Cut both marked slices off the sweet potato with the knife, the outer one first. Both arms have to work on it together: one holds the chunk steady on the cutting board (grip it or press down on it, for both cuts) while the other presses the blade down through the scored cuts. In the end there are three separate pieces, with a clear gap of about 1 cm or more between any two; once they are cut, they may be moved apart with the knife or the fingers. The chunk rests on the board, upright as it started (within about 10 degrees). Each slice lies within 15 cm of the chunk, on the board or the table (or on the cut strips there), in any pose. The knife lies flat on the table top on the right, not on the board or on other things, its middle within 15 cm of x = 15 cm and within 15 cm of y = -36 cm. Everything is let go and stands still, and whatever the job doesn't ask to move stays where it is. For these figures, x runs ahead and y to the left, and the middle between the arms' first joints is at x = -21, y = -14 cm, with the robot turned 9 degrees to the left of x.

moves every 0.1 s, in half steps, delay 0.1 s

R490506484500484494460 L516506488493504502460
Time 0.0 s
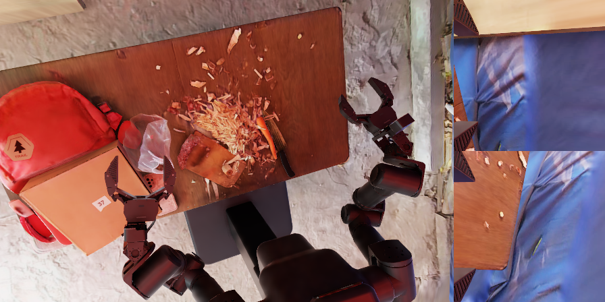C613 R667725228464560572590501545108e688715107 L501689197509526596599503490108e526719075

R478510470502470488460 L533514474488508505460
R471520451500454479460 L553518462481514507460
R462526440499442475460 L565526453477518508466
R467530438499442468474 L570524450477520508481
R467534436498442466484 L570528448475520507490
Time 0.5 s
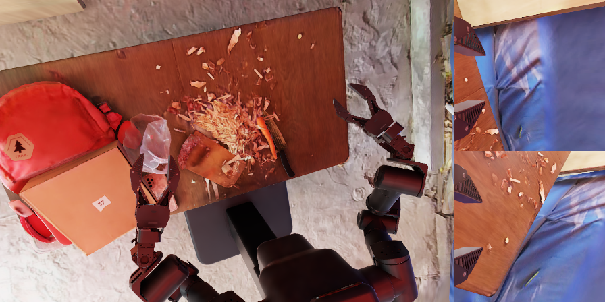C613 R658727217448566554562486577053e703707103 L514695187518542589597504478057e519716071

R467530436497444463493 L570524450476518509500
R473528439497446461500 L568524450476518509500
R468524440498446460500 L570524448477520508500
R468524440500446458500 L568526450481522507500
R479514464501466475500 L537516469484508505500e412430481
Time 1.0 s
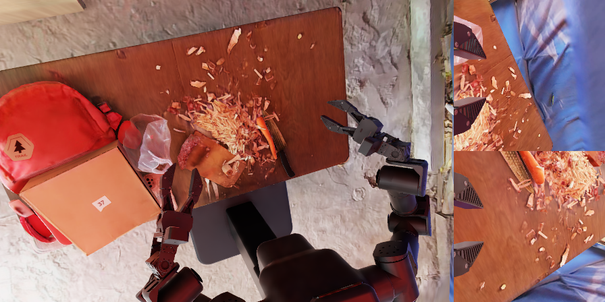C613 R650734201454584528512474596047e720692109 L532701174530559574591504459054e507709068

R481512465499468475500 L532514470481506509500e390406498
R479516454501456463500 L543514455474508509500e374382508
R471518445501446456500 L564518436469514512500e373366513
R471518443501446456500 L578524421465516512500e368338514
R473516446504446459500 L585532413460516513500e373316520
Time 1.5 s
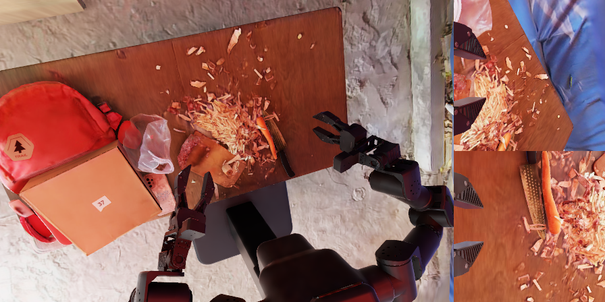C613 R645738190476596514468478592047e726681123 L541706170532569565588504452054e492691068

R473516446503444461500 L587546407456516514500e386304532
R473516446503444463500 L577560413456510514500e410300550
R472516449504444466500 L562568427462508514500e440276565
R472518448504444468500e470508543 L553568443471506512500
R475520446504442472500e473504542 L554568447473504513500
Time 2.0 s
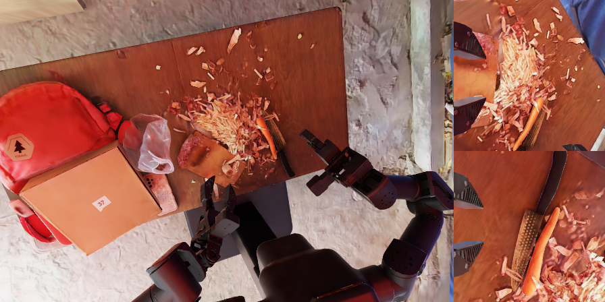C613 R639743176502599512423494563047e720682135 L560717155529586541583498444054e476649082

R478516447506438475500 L544576453475498513500e547336648
R479518445503438476500 L539580460479494513500e558404652
R479518445503436482500 L529586461481490515500
R480518448504434487500 L531584468484488512500
R483518447502434492500e498480520 L526568477487490509500
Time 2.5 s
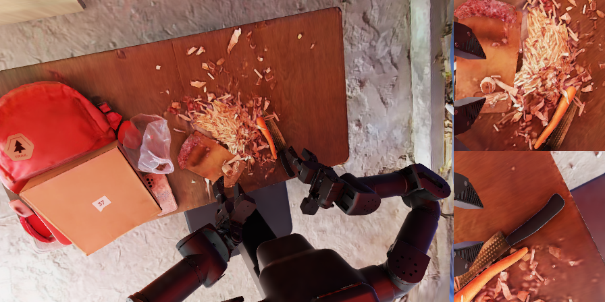C613 R634748163512597521401510511047e715683142 L569736147516595528588500452054e485625113

R483518445501434496500e502476521 L521552479489492507500
R493512460501448496500 L511526493495496503500
R492510470501462496500 L506510495e499516504
R496504486501482498500
R497502495
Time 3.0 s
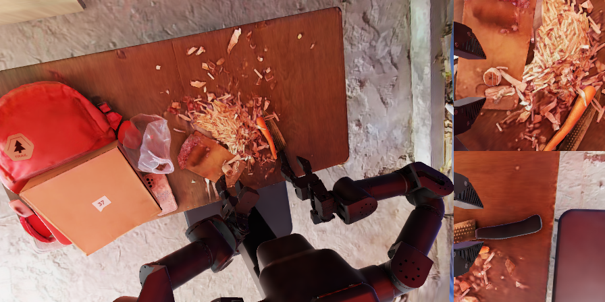C613 R631751153505597525405513471047e715681144 L571743144513596524589499455054e490631125

hold
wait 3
R501520490500502500500 L498524501497502503500
R504540480500506500500 L497548503492504506500
R505552478 L498564499490504505500
R504550489 L498568499493502504500
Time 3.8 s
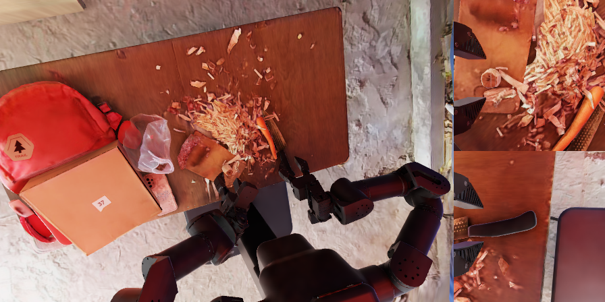C613 R631757151505597526404512473047e714682143 L571751145510597520588501453054e493634129

R503536497 L501550496
R501520496 L500530494
R499508496e498494508 L499514496
R501504496e500492508 L499506498
hold
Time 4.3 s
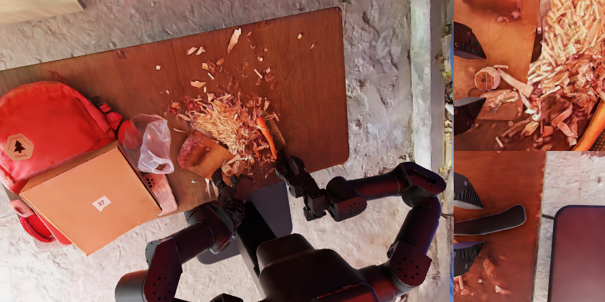C613 R631762150506597525404512473047e714683142 L571758145509598519588501453054e496638133

hold
hold
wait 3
R498500499500500500460 L501500498498500499460
R498500499500500500460 L500500500500500500460
R499500502500500500463 L499500502500500500460
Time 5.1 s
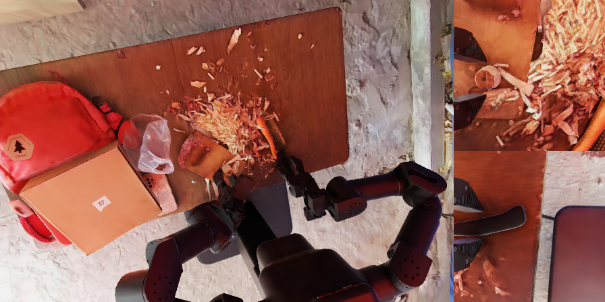C613 R631762150506597525404513474027e714683143 L571758145510598518588500453032e496638133

R499500502500500500474 L500500500500500500468
R500500500500500500474 L500500500500500500468
R500500500500500500474 L500500500500500500468
R510498486 L498492499
R523494473 L498484499
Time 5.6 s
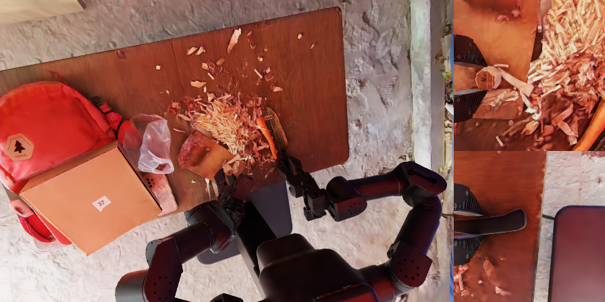C613 R632762150506596526404513474027e716682141 L571758145510598518588500453032e495637133

R532490449 L489482496500514500490
R536488436 L480484496500526500490
R514452440490502520490 L471490498499530502490
R490416451480504540490 L471494499499530502490
R456418480479508548490 L469498499501530502490
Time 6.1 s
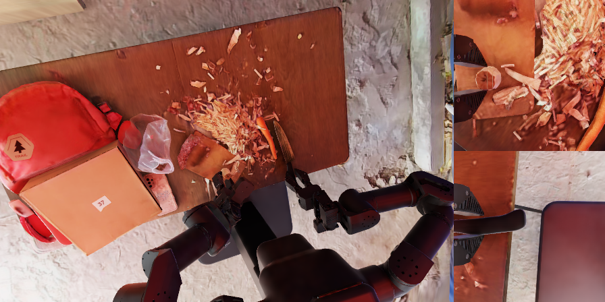C613 R635752136491598517403495475027e724673135 L567755143513598514576499435032e494631130

R430442497481510549490 L469498499501530502490
R418462502481508549490 L470498495499530502490
R419472498481506549490 L471498499499530502490
R421480497479504548490 L470498497499530502490
R425484494477502547490 L470498497499530502490
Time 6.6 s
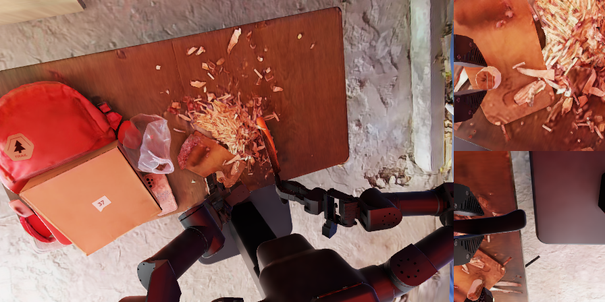C613 R613741133447585500416447486027e731662131 L560755141516598509553499416032e494626127

R426488494477502547490 L476506497499524502490
R425490492477502549490 L481516500499518502490
R426492488477502549490 L490516499499510502490e496514501
R427494484475502549490 L495512496e494516500
R422498480475500549490 L502504501
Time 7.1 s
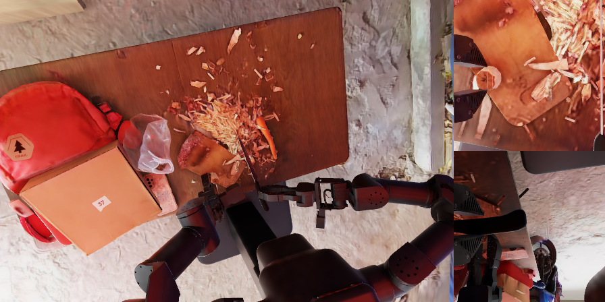C613 R593735132414549487450413502027e726671133 L556758140515599506541499409032e494625127

R417502479477500549490 L501502502
R414510474479500542490e434604499 L501500502
R412520467481500536490e424604489 L501500502
R431520473487500523490
R453520477492500512490
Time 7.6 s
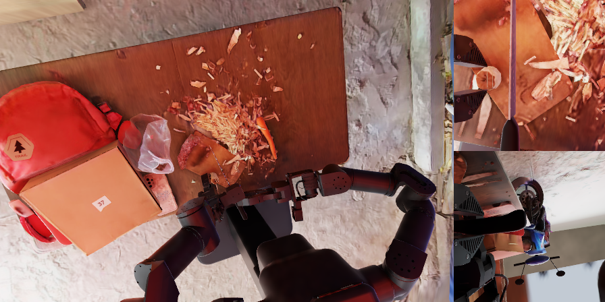C613 R572738126403514482482403517027e713691134 L556758140516599506541499409032e493626127

R477510487496500505490
R492506493
hold
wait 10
R502506499505502510490
R506512495511504518490
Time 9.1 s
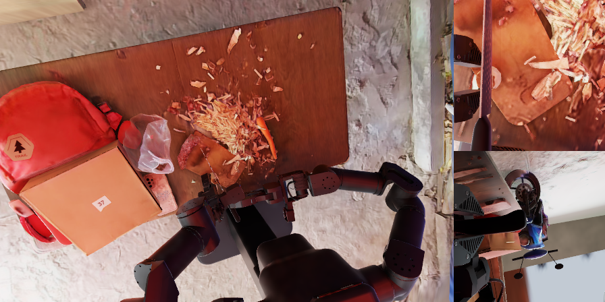C613 R569738124402509482488402517027e708696134 L556758140516599506541499409032e493626127

R504520495507502511490 L501500502
R500518494
R499514496
R502514494 L501502502
R505518489498500499490
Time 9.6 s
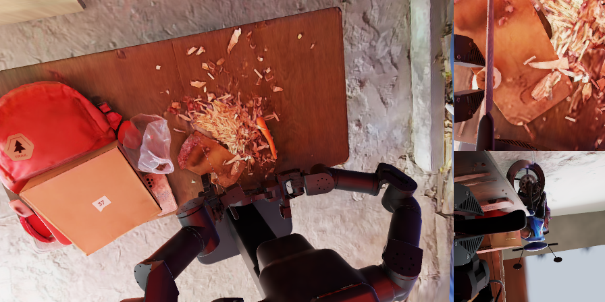C613 R570743124401505484493401513027e707698132 L556758140516599506541499409032e493626127

R507518485496500499490
R507522483
R507524483497498497490
R505526483497500497490
R505526485497502497490
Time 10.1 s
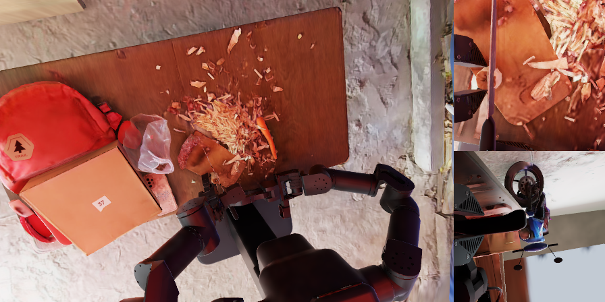C613 R571747121401506484492402515027e706699131 L556758140516599506541499409032e493626127

R501516490
R502508492
hold
hold
hold
R494504494499512502490
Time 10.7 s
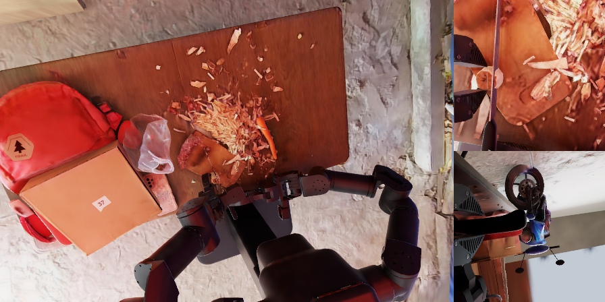C613 R571750120401506485491402516027e706701128 L556758140516599506541499409032e493626127

R486508490498522501490
R481502482496528501490
R476496484496532501490
R483494487495524503490
R493496489497514503490
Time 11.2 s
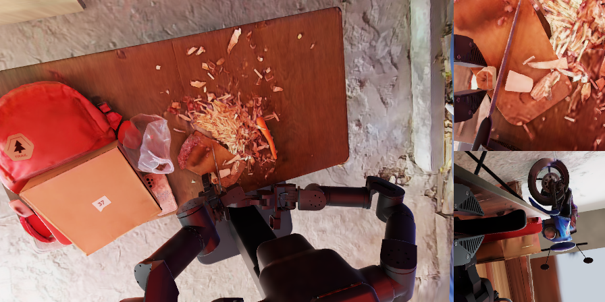C613 R567751119400506508496402520027e706704120 L556758140516599506541499409032e493626127

R510498503500498500490
R521496506500486500490
R517496513502490501490
R505498510
hold
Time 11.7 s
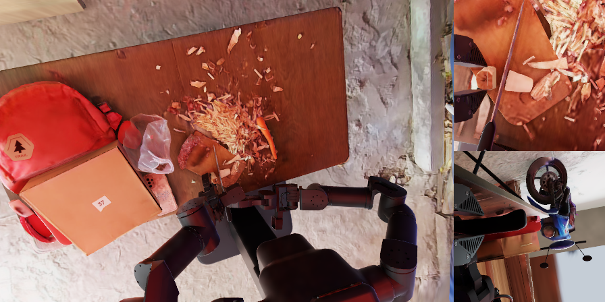C613 R569750119400505504496402519027e708702120 L556758140516599506541499409032e493626127

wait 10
R500484500 L499496502
R500468500 L499490502
R495450509500496500490 L495486511
R492440519500492500490 L488484519
R484438537502484501490 L476488537
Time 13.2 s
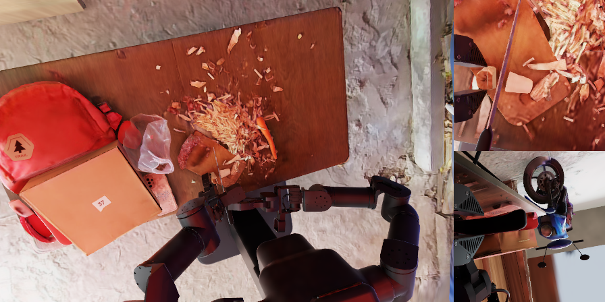C613 R569742120400506501494402520027e708700124 L556756141516599506541499409032e493625126

R478442545502476501490 L468494549
R477464556504476501490 L467498553502496501490
R477486556506478502490 L468500551
R484506539504486501490 L476504537
R488510526502494501490 L487506521
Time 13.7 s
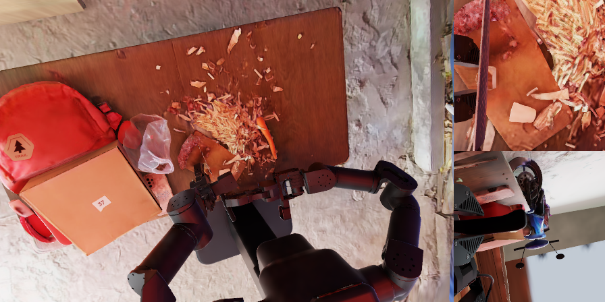C613 R564735130402505482492402518027e704698135 L549755153516598507542500409032e493623124

R496512507 L496510507
R497510503 L498512499
R500506500 L501508498
hold
hold
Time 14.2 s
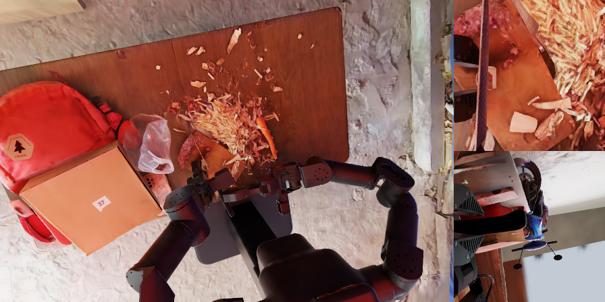C613 R563737131402505481491402518027e702699137 L548757154516598507542499409032e493624125

hold
R499506498 L500500500
R499510498499498502490
R499514498
R500514500
R500514500
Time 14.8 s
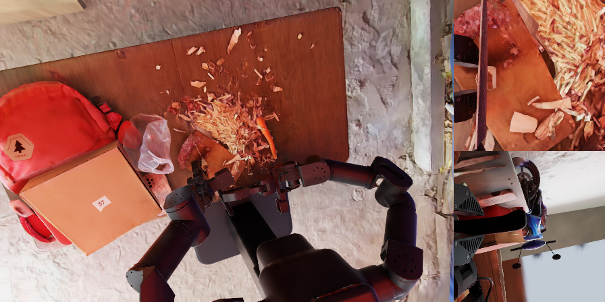C613 R563740131402504480492402518027e700699137 L548757154516598507542499409032e493624125

R501516498
R502520492
R506522487
R507526485
R507528485
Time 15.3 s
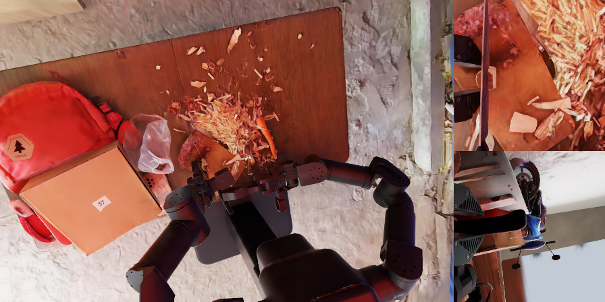C613 R564743129402503480493402518027e699701136 L548757154516598507542499409032e493624125

R503530484
R500528485498504499490
R490522486496514499490
R482520484496522499490
R474510482496530499490
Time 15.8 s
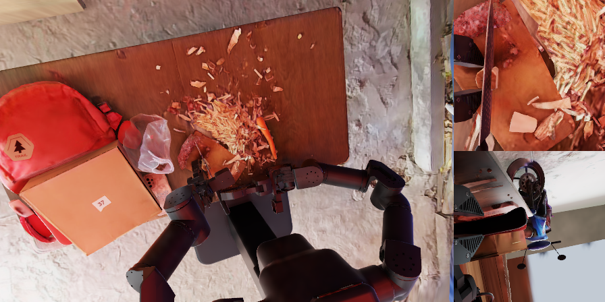C613 R562748127401503489495402519025e699704131 L548757154516598507542499409032e493624125

R470504482496532499490 L500502500
R477492485497524503490
R488494490498516501490
R510496501498500499490
R525494506500486500490
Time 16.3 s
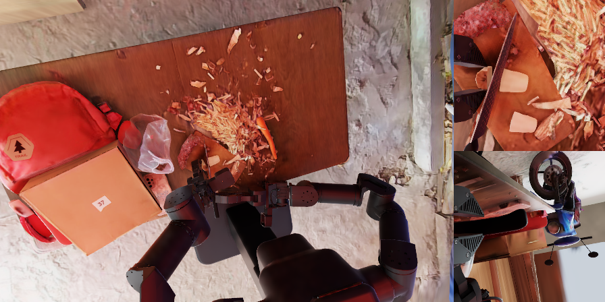C613 R559749124400503505498403522024e700707123 L548757154516598507542499409032e493624125

R536492519502480499490
R537492524502478499490
R521494519502488499490
R506500514
hold
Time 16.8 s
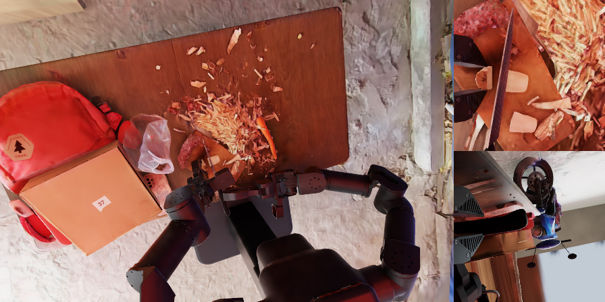C613 R565748127400504492494402520023e704701130 L548757154516598507542499409032e493624125

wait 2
R509468505
R518436510501500498490
R557434534507500483490 L499496498500498500490
R589446557512502468490 L499490498500494500490
R612472572515502458490 L497490495500476500490
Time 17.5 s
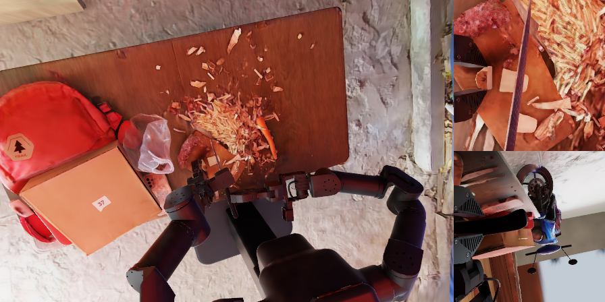C613 R576738132402518492481403518023e714690131 L548756153516599507544499410032e491625124

R616490571515500457490 L496492493502458499490
R620502574517500453490 L498494487503448497490
R620504574517502453490 L501496484503444497490
R618508572516502455490 L503502484503450497490
R619514570515500452490 L505506483501454496490
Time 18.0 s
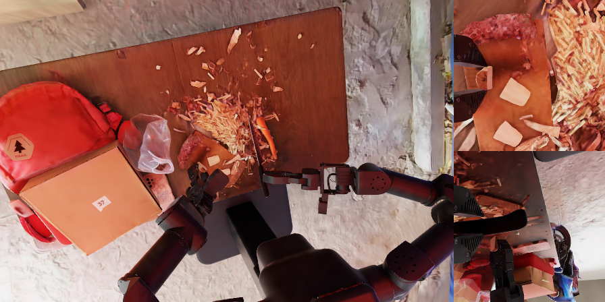C613 R607740149418557497443418507023e731663130 L547755152511598516579501438032e486628117

R619518570515500452490 L504510487499470498490
R617518569516502455490 L503510490499488498490
R618528565516502455490 L501504496500496500525e492514491
R619532563515500452490 L501500498500498500525
R617538563514502454490 L502498499500500500521
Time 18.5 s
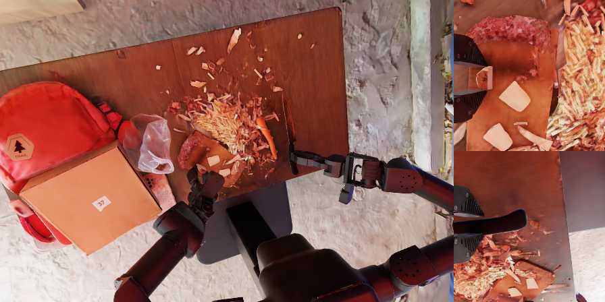C613 R638747164450587505413450499023e735650127 L547757149509598517586501450046e483633113

R612538564515502457490 L503496503501500498509
R577550542509502469490 L502494501
R539558524505500485490 L502490501
R513544506 L501464502
R506524500 L502438501
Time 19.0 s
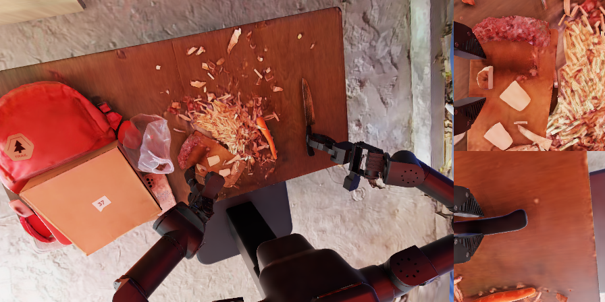C613 R654759173471595512404471497023e734651128 L547754149510598517586500450054e482631111

R502508501 L499418502
R502504501 L497410497
L498444499
L503480505
hold
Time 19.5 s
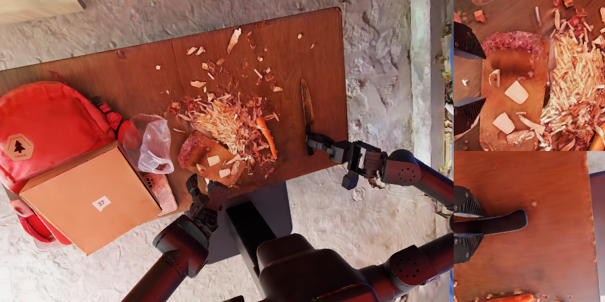C613 R654760173471595512404471496023e734653129 L546740149510598518586500450054e480625102

hold
R499506502
R500510500
R500508500
R500506500
R500502500500500500524
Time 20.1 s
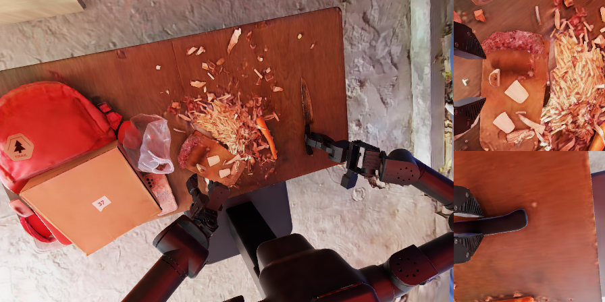C613 R654761173471595512404471497023e734653129 L547740149510598518586500450054e480625102

R502502501500500500524
R502502499500500500521
R502502499500502500509
hold
hold
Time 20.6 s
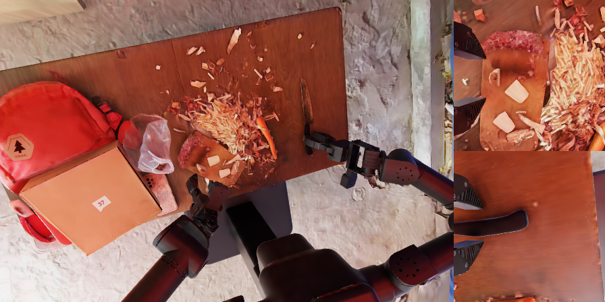C613 R654762174471595513404471497045e734653129 L547740149510598518586500450054e480625102

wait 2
R501498498
R500496500
R500484500
R500472500
R501446504
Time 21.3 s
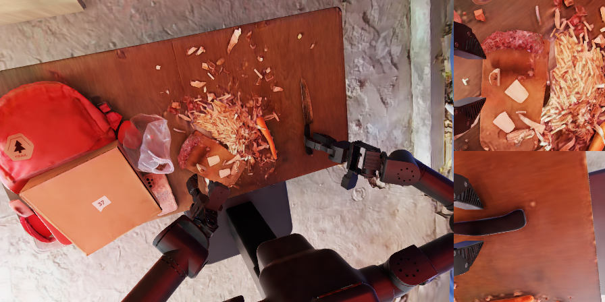C613 R654759173471595512404471498045e734651128 L547740149510598518586500450054e480625102

R501428504
R500450508
R500482506
hold
hold
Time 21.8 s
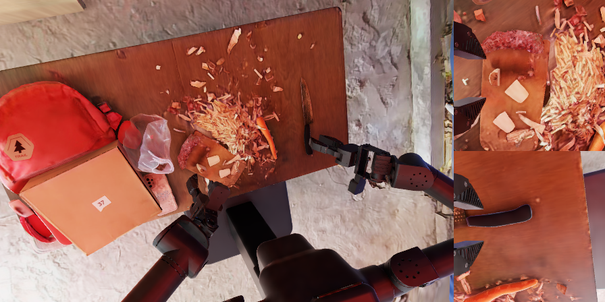C613 R654750173471595513404471498045e734649128 L547740149510598518586500450054e480625102

R486496519501480496489
R472494536504462493489
R454492570509448490491
R444492581508436488500
R431490590510432488500
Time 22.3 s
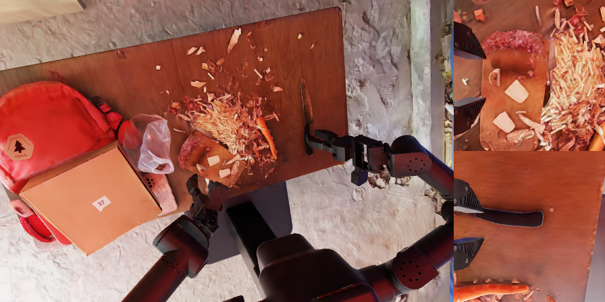C613 R648751181476597504410479461035e724660141 L547740149510598518586500450054e480625102

R431488590510432488500
R433494584508430488500
R433496582508430488500
R432500580508432488500
R440506586510422482500e388396581
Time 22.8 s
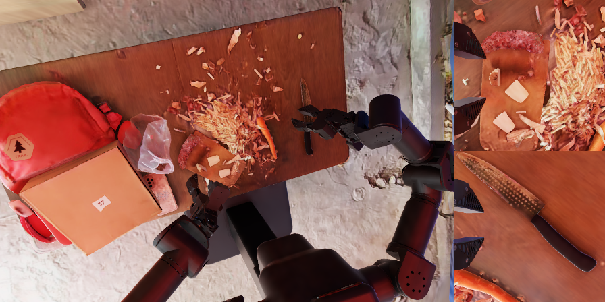C613 R633752198484599499443490419035e696666166 L547740149510598518586500450054e480625102

R433514595511408478500e368386575
R432518607512396474500e353390564
R453516601512402474500e365410546
R474512586511416472500e384434530
R500504554508452480500e431462513
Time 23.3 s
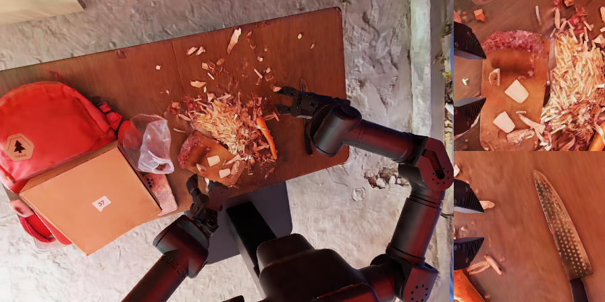C613 R618757214496600499499499400035e676653176 L547740149510598518586500450054e480625102

R508500521505488491500
R506498508
R499498504
R499498504
hold
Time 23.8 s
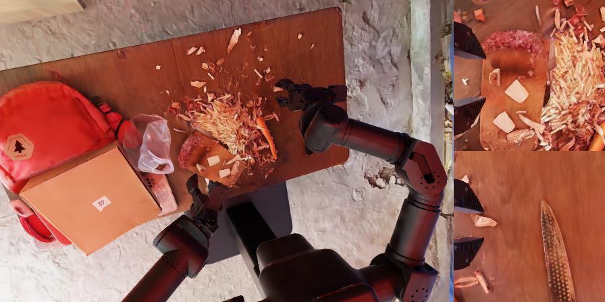C613 R619757217500600500504500400035e669650177 L547740149510598518586500450054e480625102

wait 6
R500514506
R501526511500504500500
R503534503
R501534498
R499524498
R499514498
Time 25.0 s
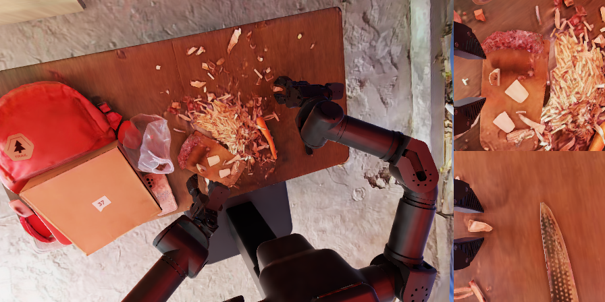C613 R619763218500600500502500400035e667653177 L547740149510598518586500450054e480625102

R501508498500500500495
R501504498500500500495
R499502498500500500494
R499502498499500502494
R499502498498498501494
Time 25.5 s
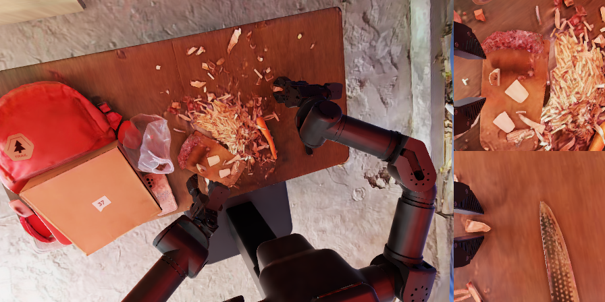C613 R619763219500600501502501400029e667654177 L547740149510598518586500450054e480625102

R499502498498498499494
R501502498500500500494
R500500500500500500494
R501500498500500500494
R499502498500500500494
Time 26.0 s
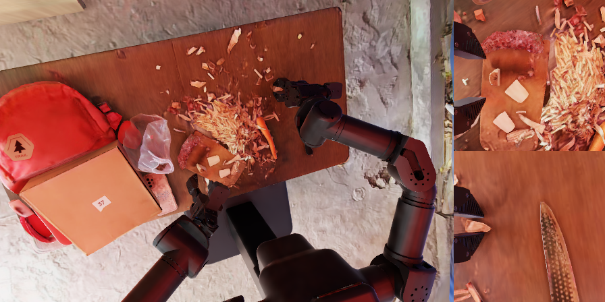C613 R619763219500600500502500400020e667654177 L547740149510598518586500450054e480625102

R499500498500500500494
R499500498500500500494
R499500498499500502494
R497502497499500502494
R499502498500500500495
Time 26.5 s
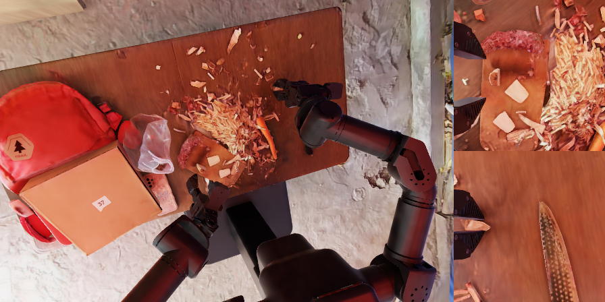C613 R620763219500600501502501400016e667653177 L547740149510598518586500450054e480625102

R497502497498500499495
R497490497498500499507
R499478498
R494472492499524502500
R490472484499550502500
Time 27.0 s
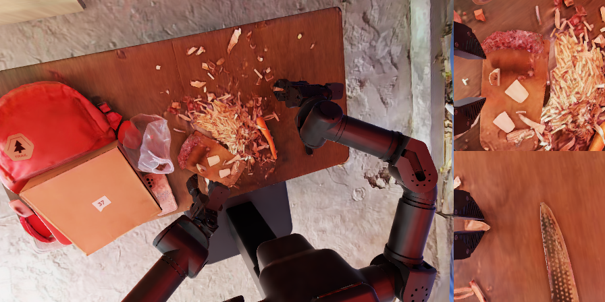C613 R619760218501600501495501400016e666654177 L547740149510598518586500450054e480625102

R483484480499566502500
R480496477499572502500
R475504472496574505500
R474506467496576507500e485548487
R479502473496582505500
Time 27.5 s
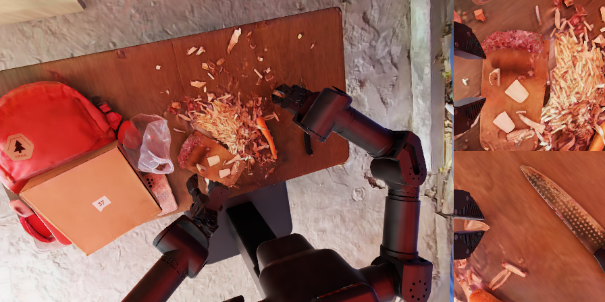C613 R616758214500600502442502419016e664664175 L547740149510598518586500450054e480625102

R483500472497592503500e539558481
R483498468495606503500e576568471
R498496466492620498500e602574462
R515496458487628494500e613574453
R522500442481626492500e608570447
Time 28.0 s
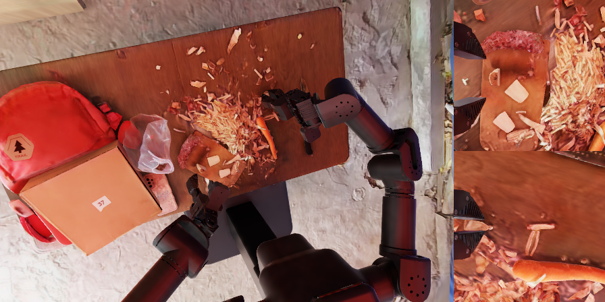C613 R608758214496600508406499465016e672673171 L547740149510598518586500450054e480625102

R521512437481608494500e584560450
R509520444486590498500e558550455
R503526463492552500500e532530472
R498526479498514501500
R501514498
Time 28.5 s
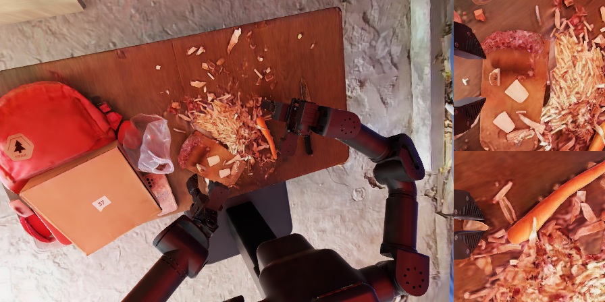C613 R610762206500600500403500523016e685683163 L547740149510598518586500450054e480625102

R502506499
hold
hold
R501506498
R501510498
R501508496500500500514
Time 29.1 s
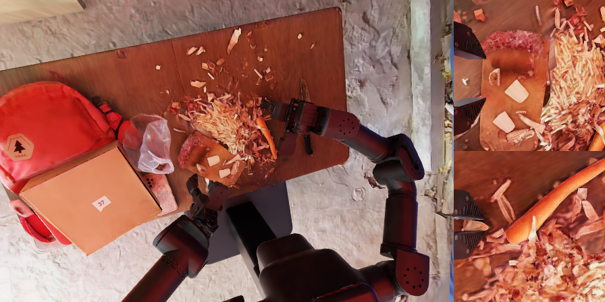C613 R610763205500600501403500523016e685683163 L547740149510598518586500450054e480625102

R501504498500500500510
R500502500500500500507
hold
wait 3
R500490500
R500478500
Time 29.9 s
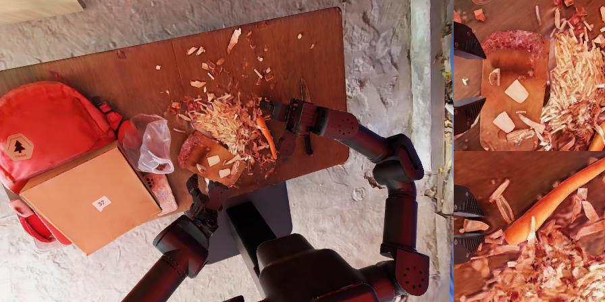C613 R611763205501600500403500523025e686682163 L547740149510598518586500450054e480625102

R506448500500500500509
R511424504500500500509e527460514
R525420508501500502507e538452512
R543428509
R532462506
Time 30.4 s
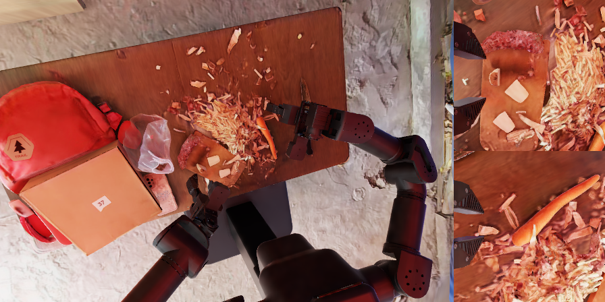C613 R616748205500600500403500523033e690677164 L547740149510598518586500450054e480625102

R507484504
R499496498
hold
hold
hold
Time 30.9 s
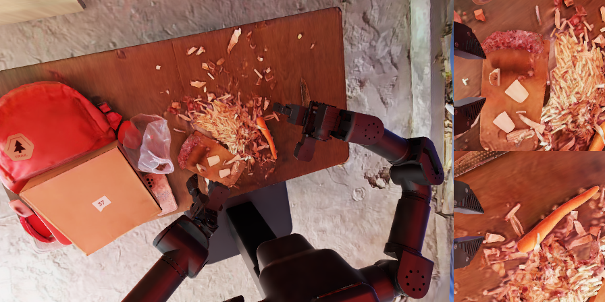C613 R617746206500600500403500523033e693675164 L547740149510598518586500450054e480625102

hold
hold
hold
hold
hold
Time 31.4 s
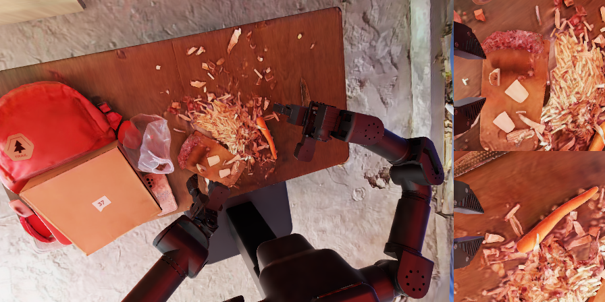C613 R617746205500600500403500523033e693675164 L547740149510598518586500450054e480625102

hold
hold
hold
hold
hold
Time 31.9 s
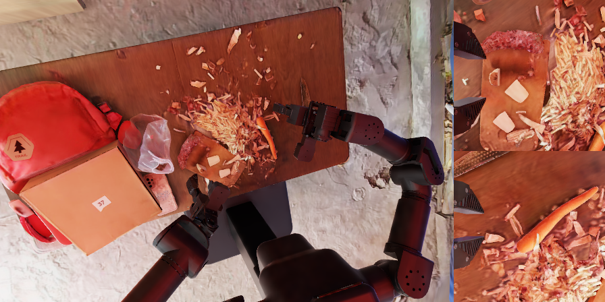C613 R617746205500600500403500523033e693675164 L547740149510598518586500450054e480625102

done
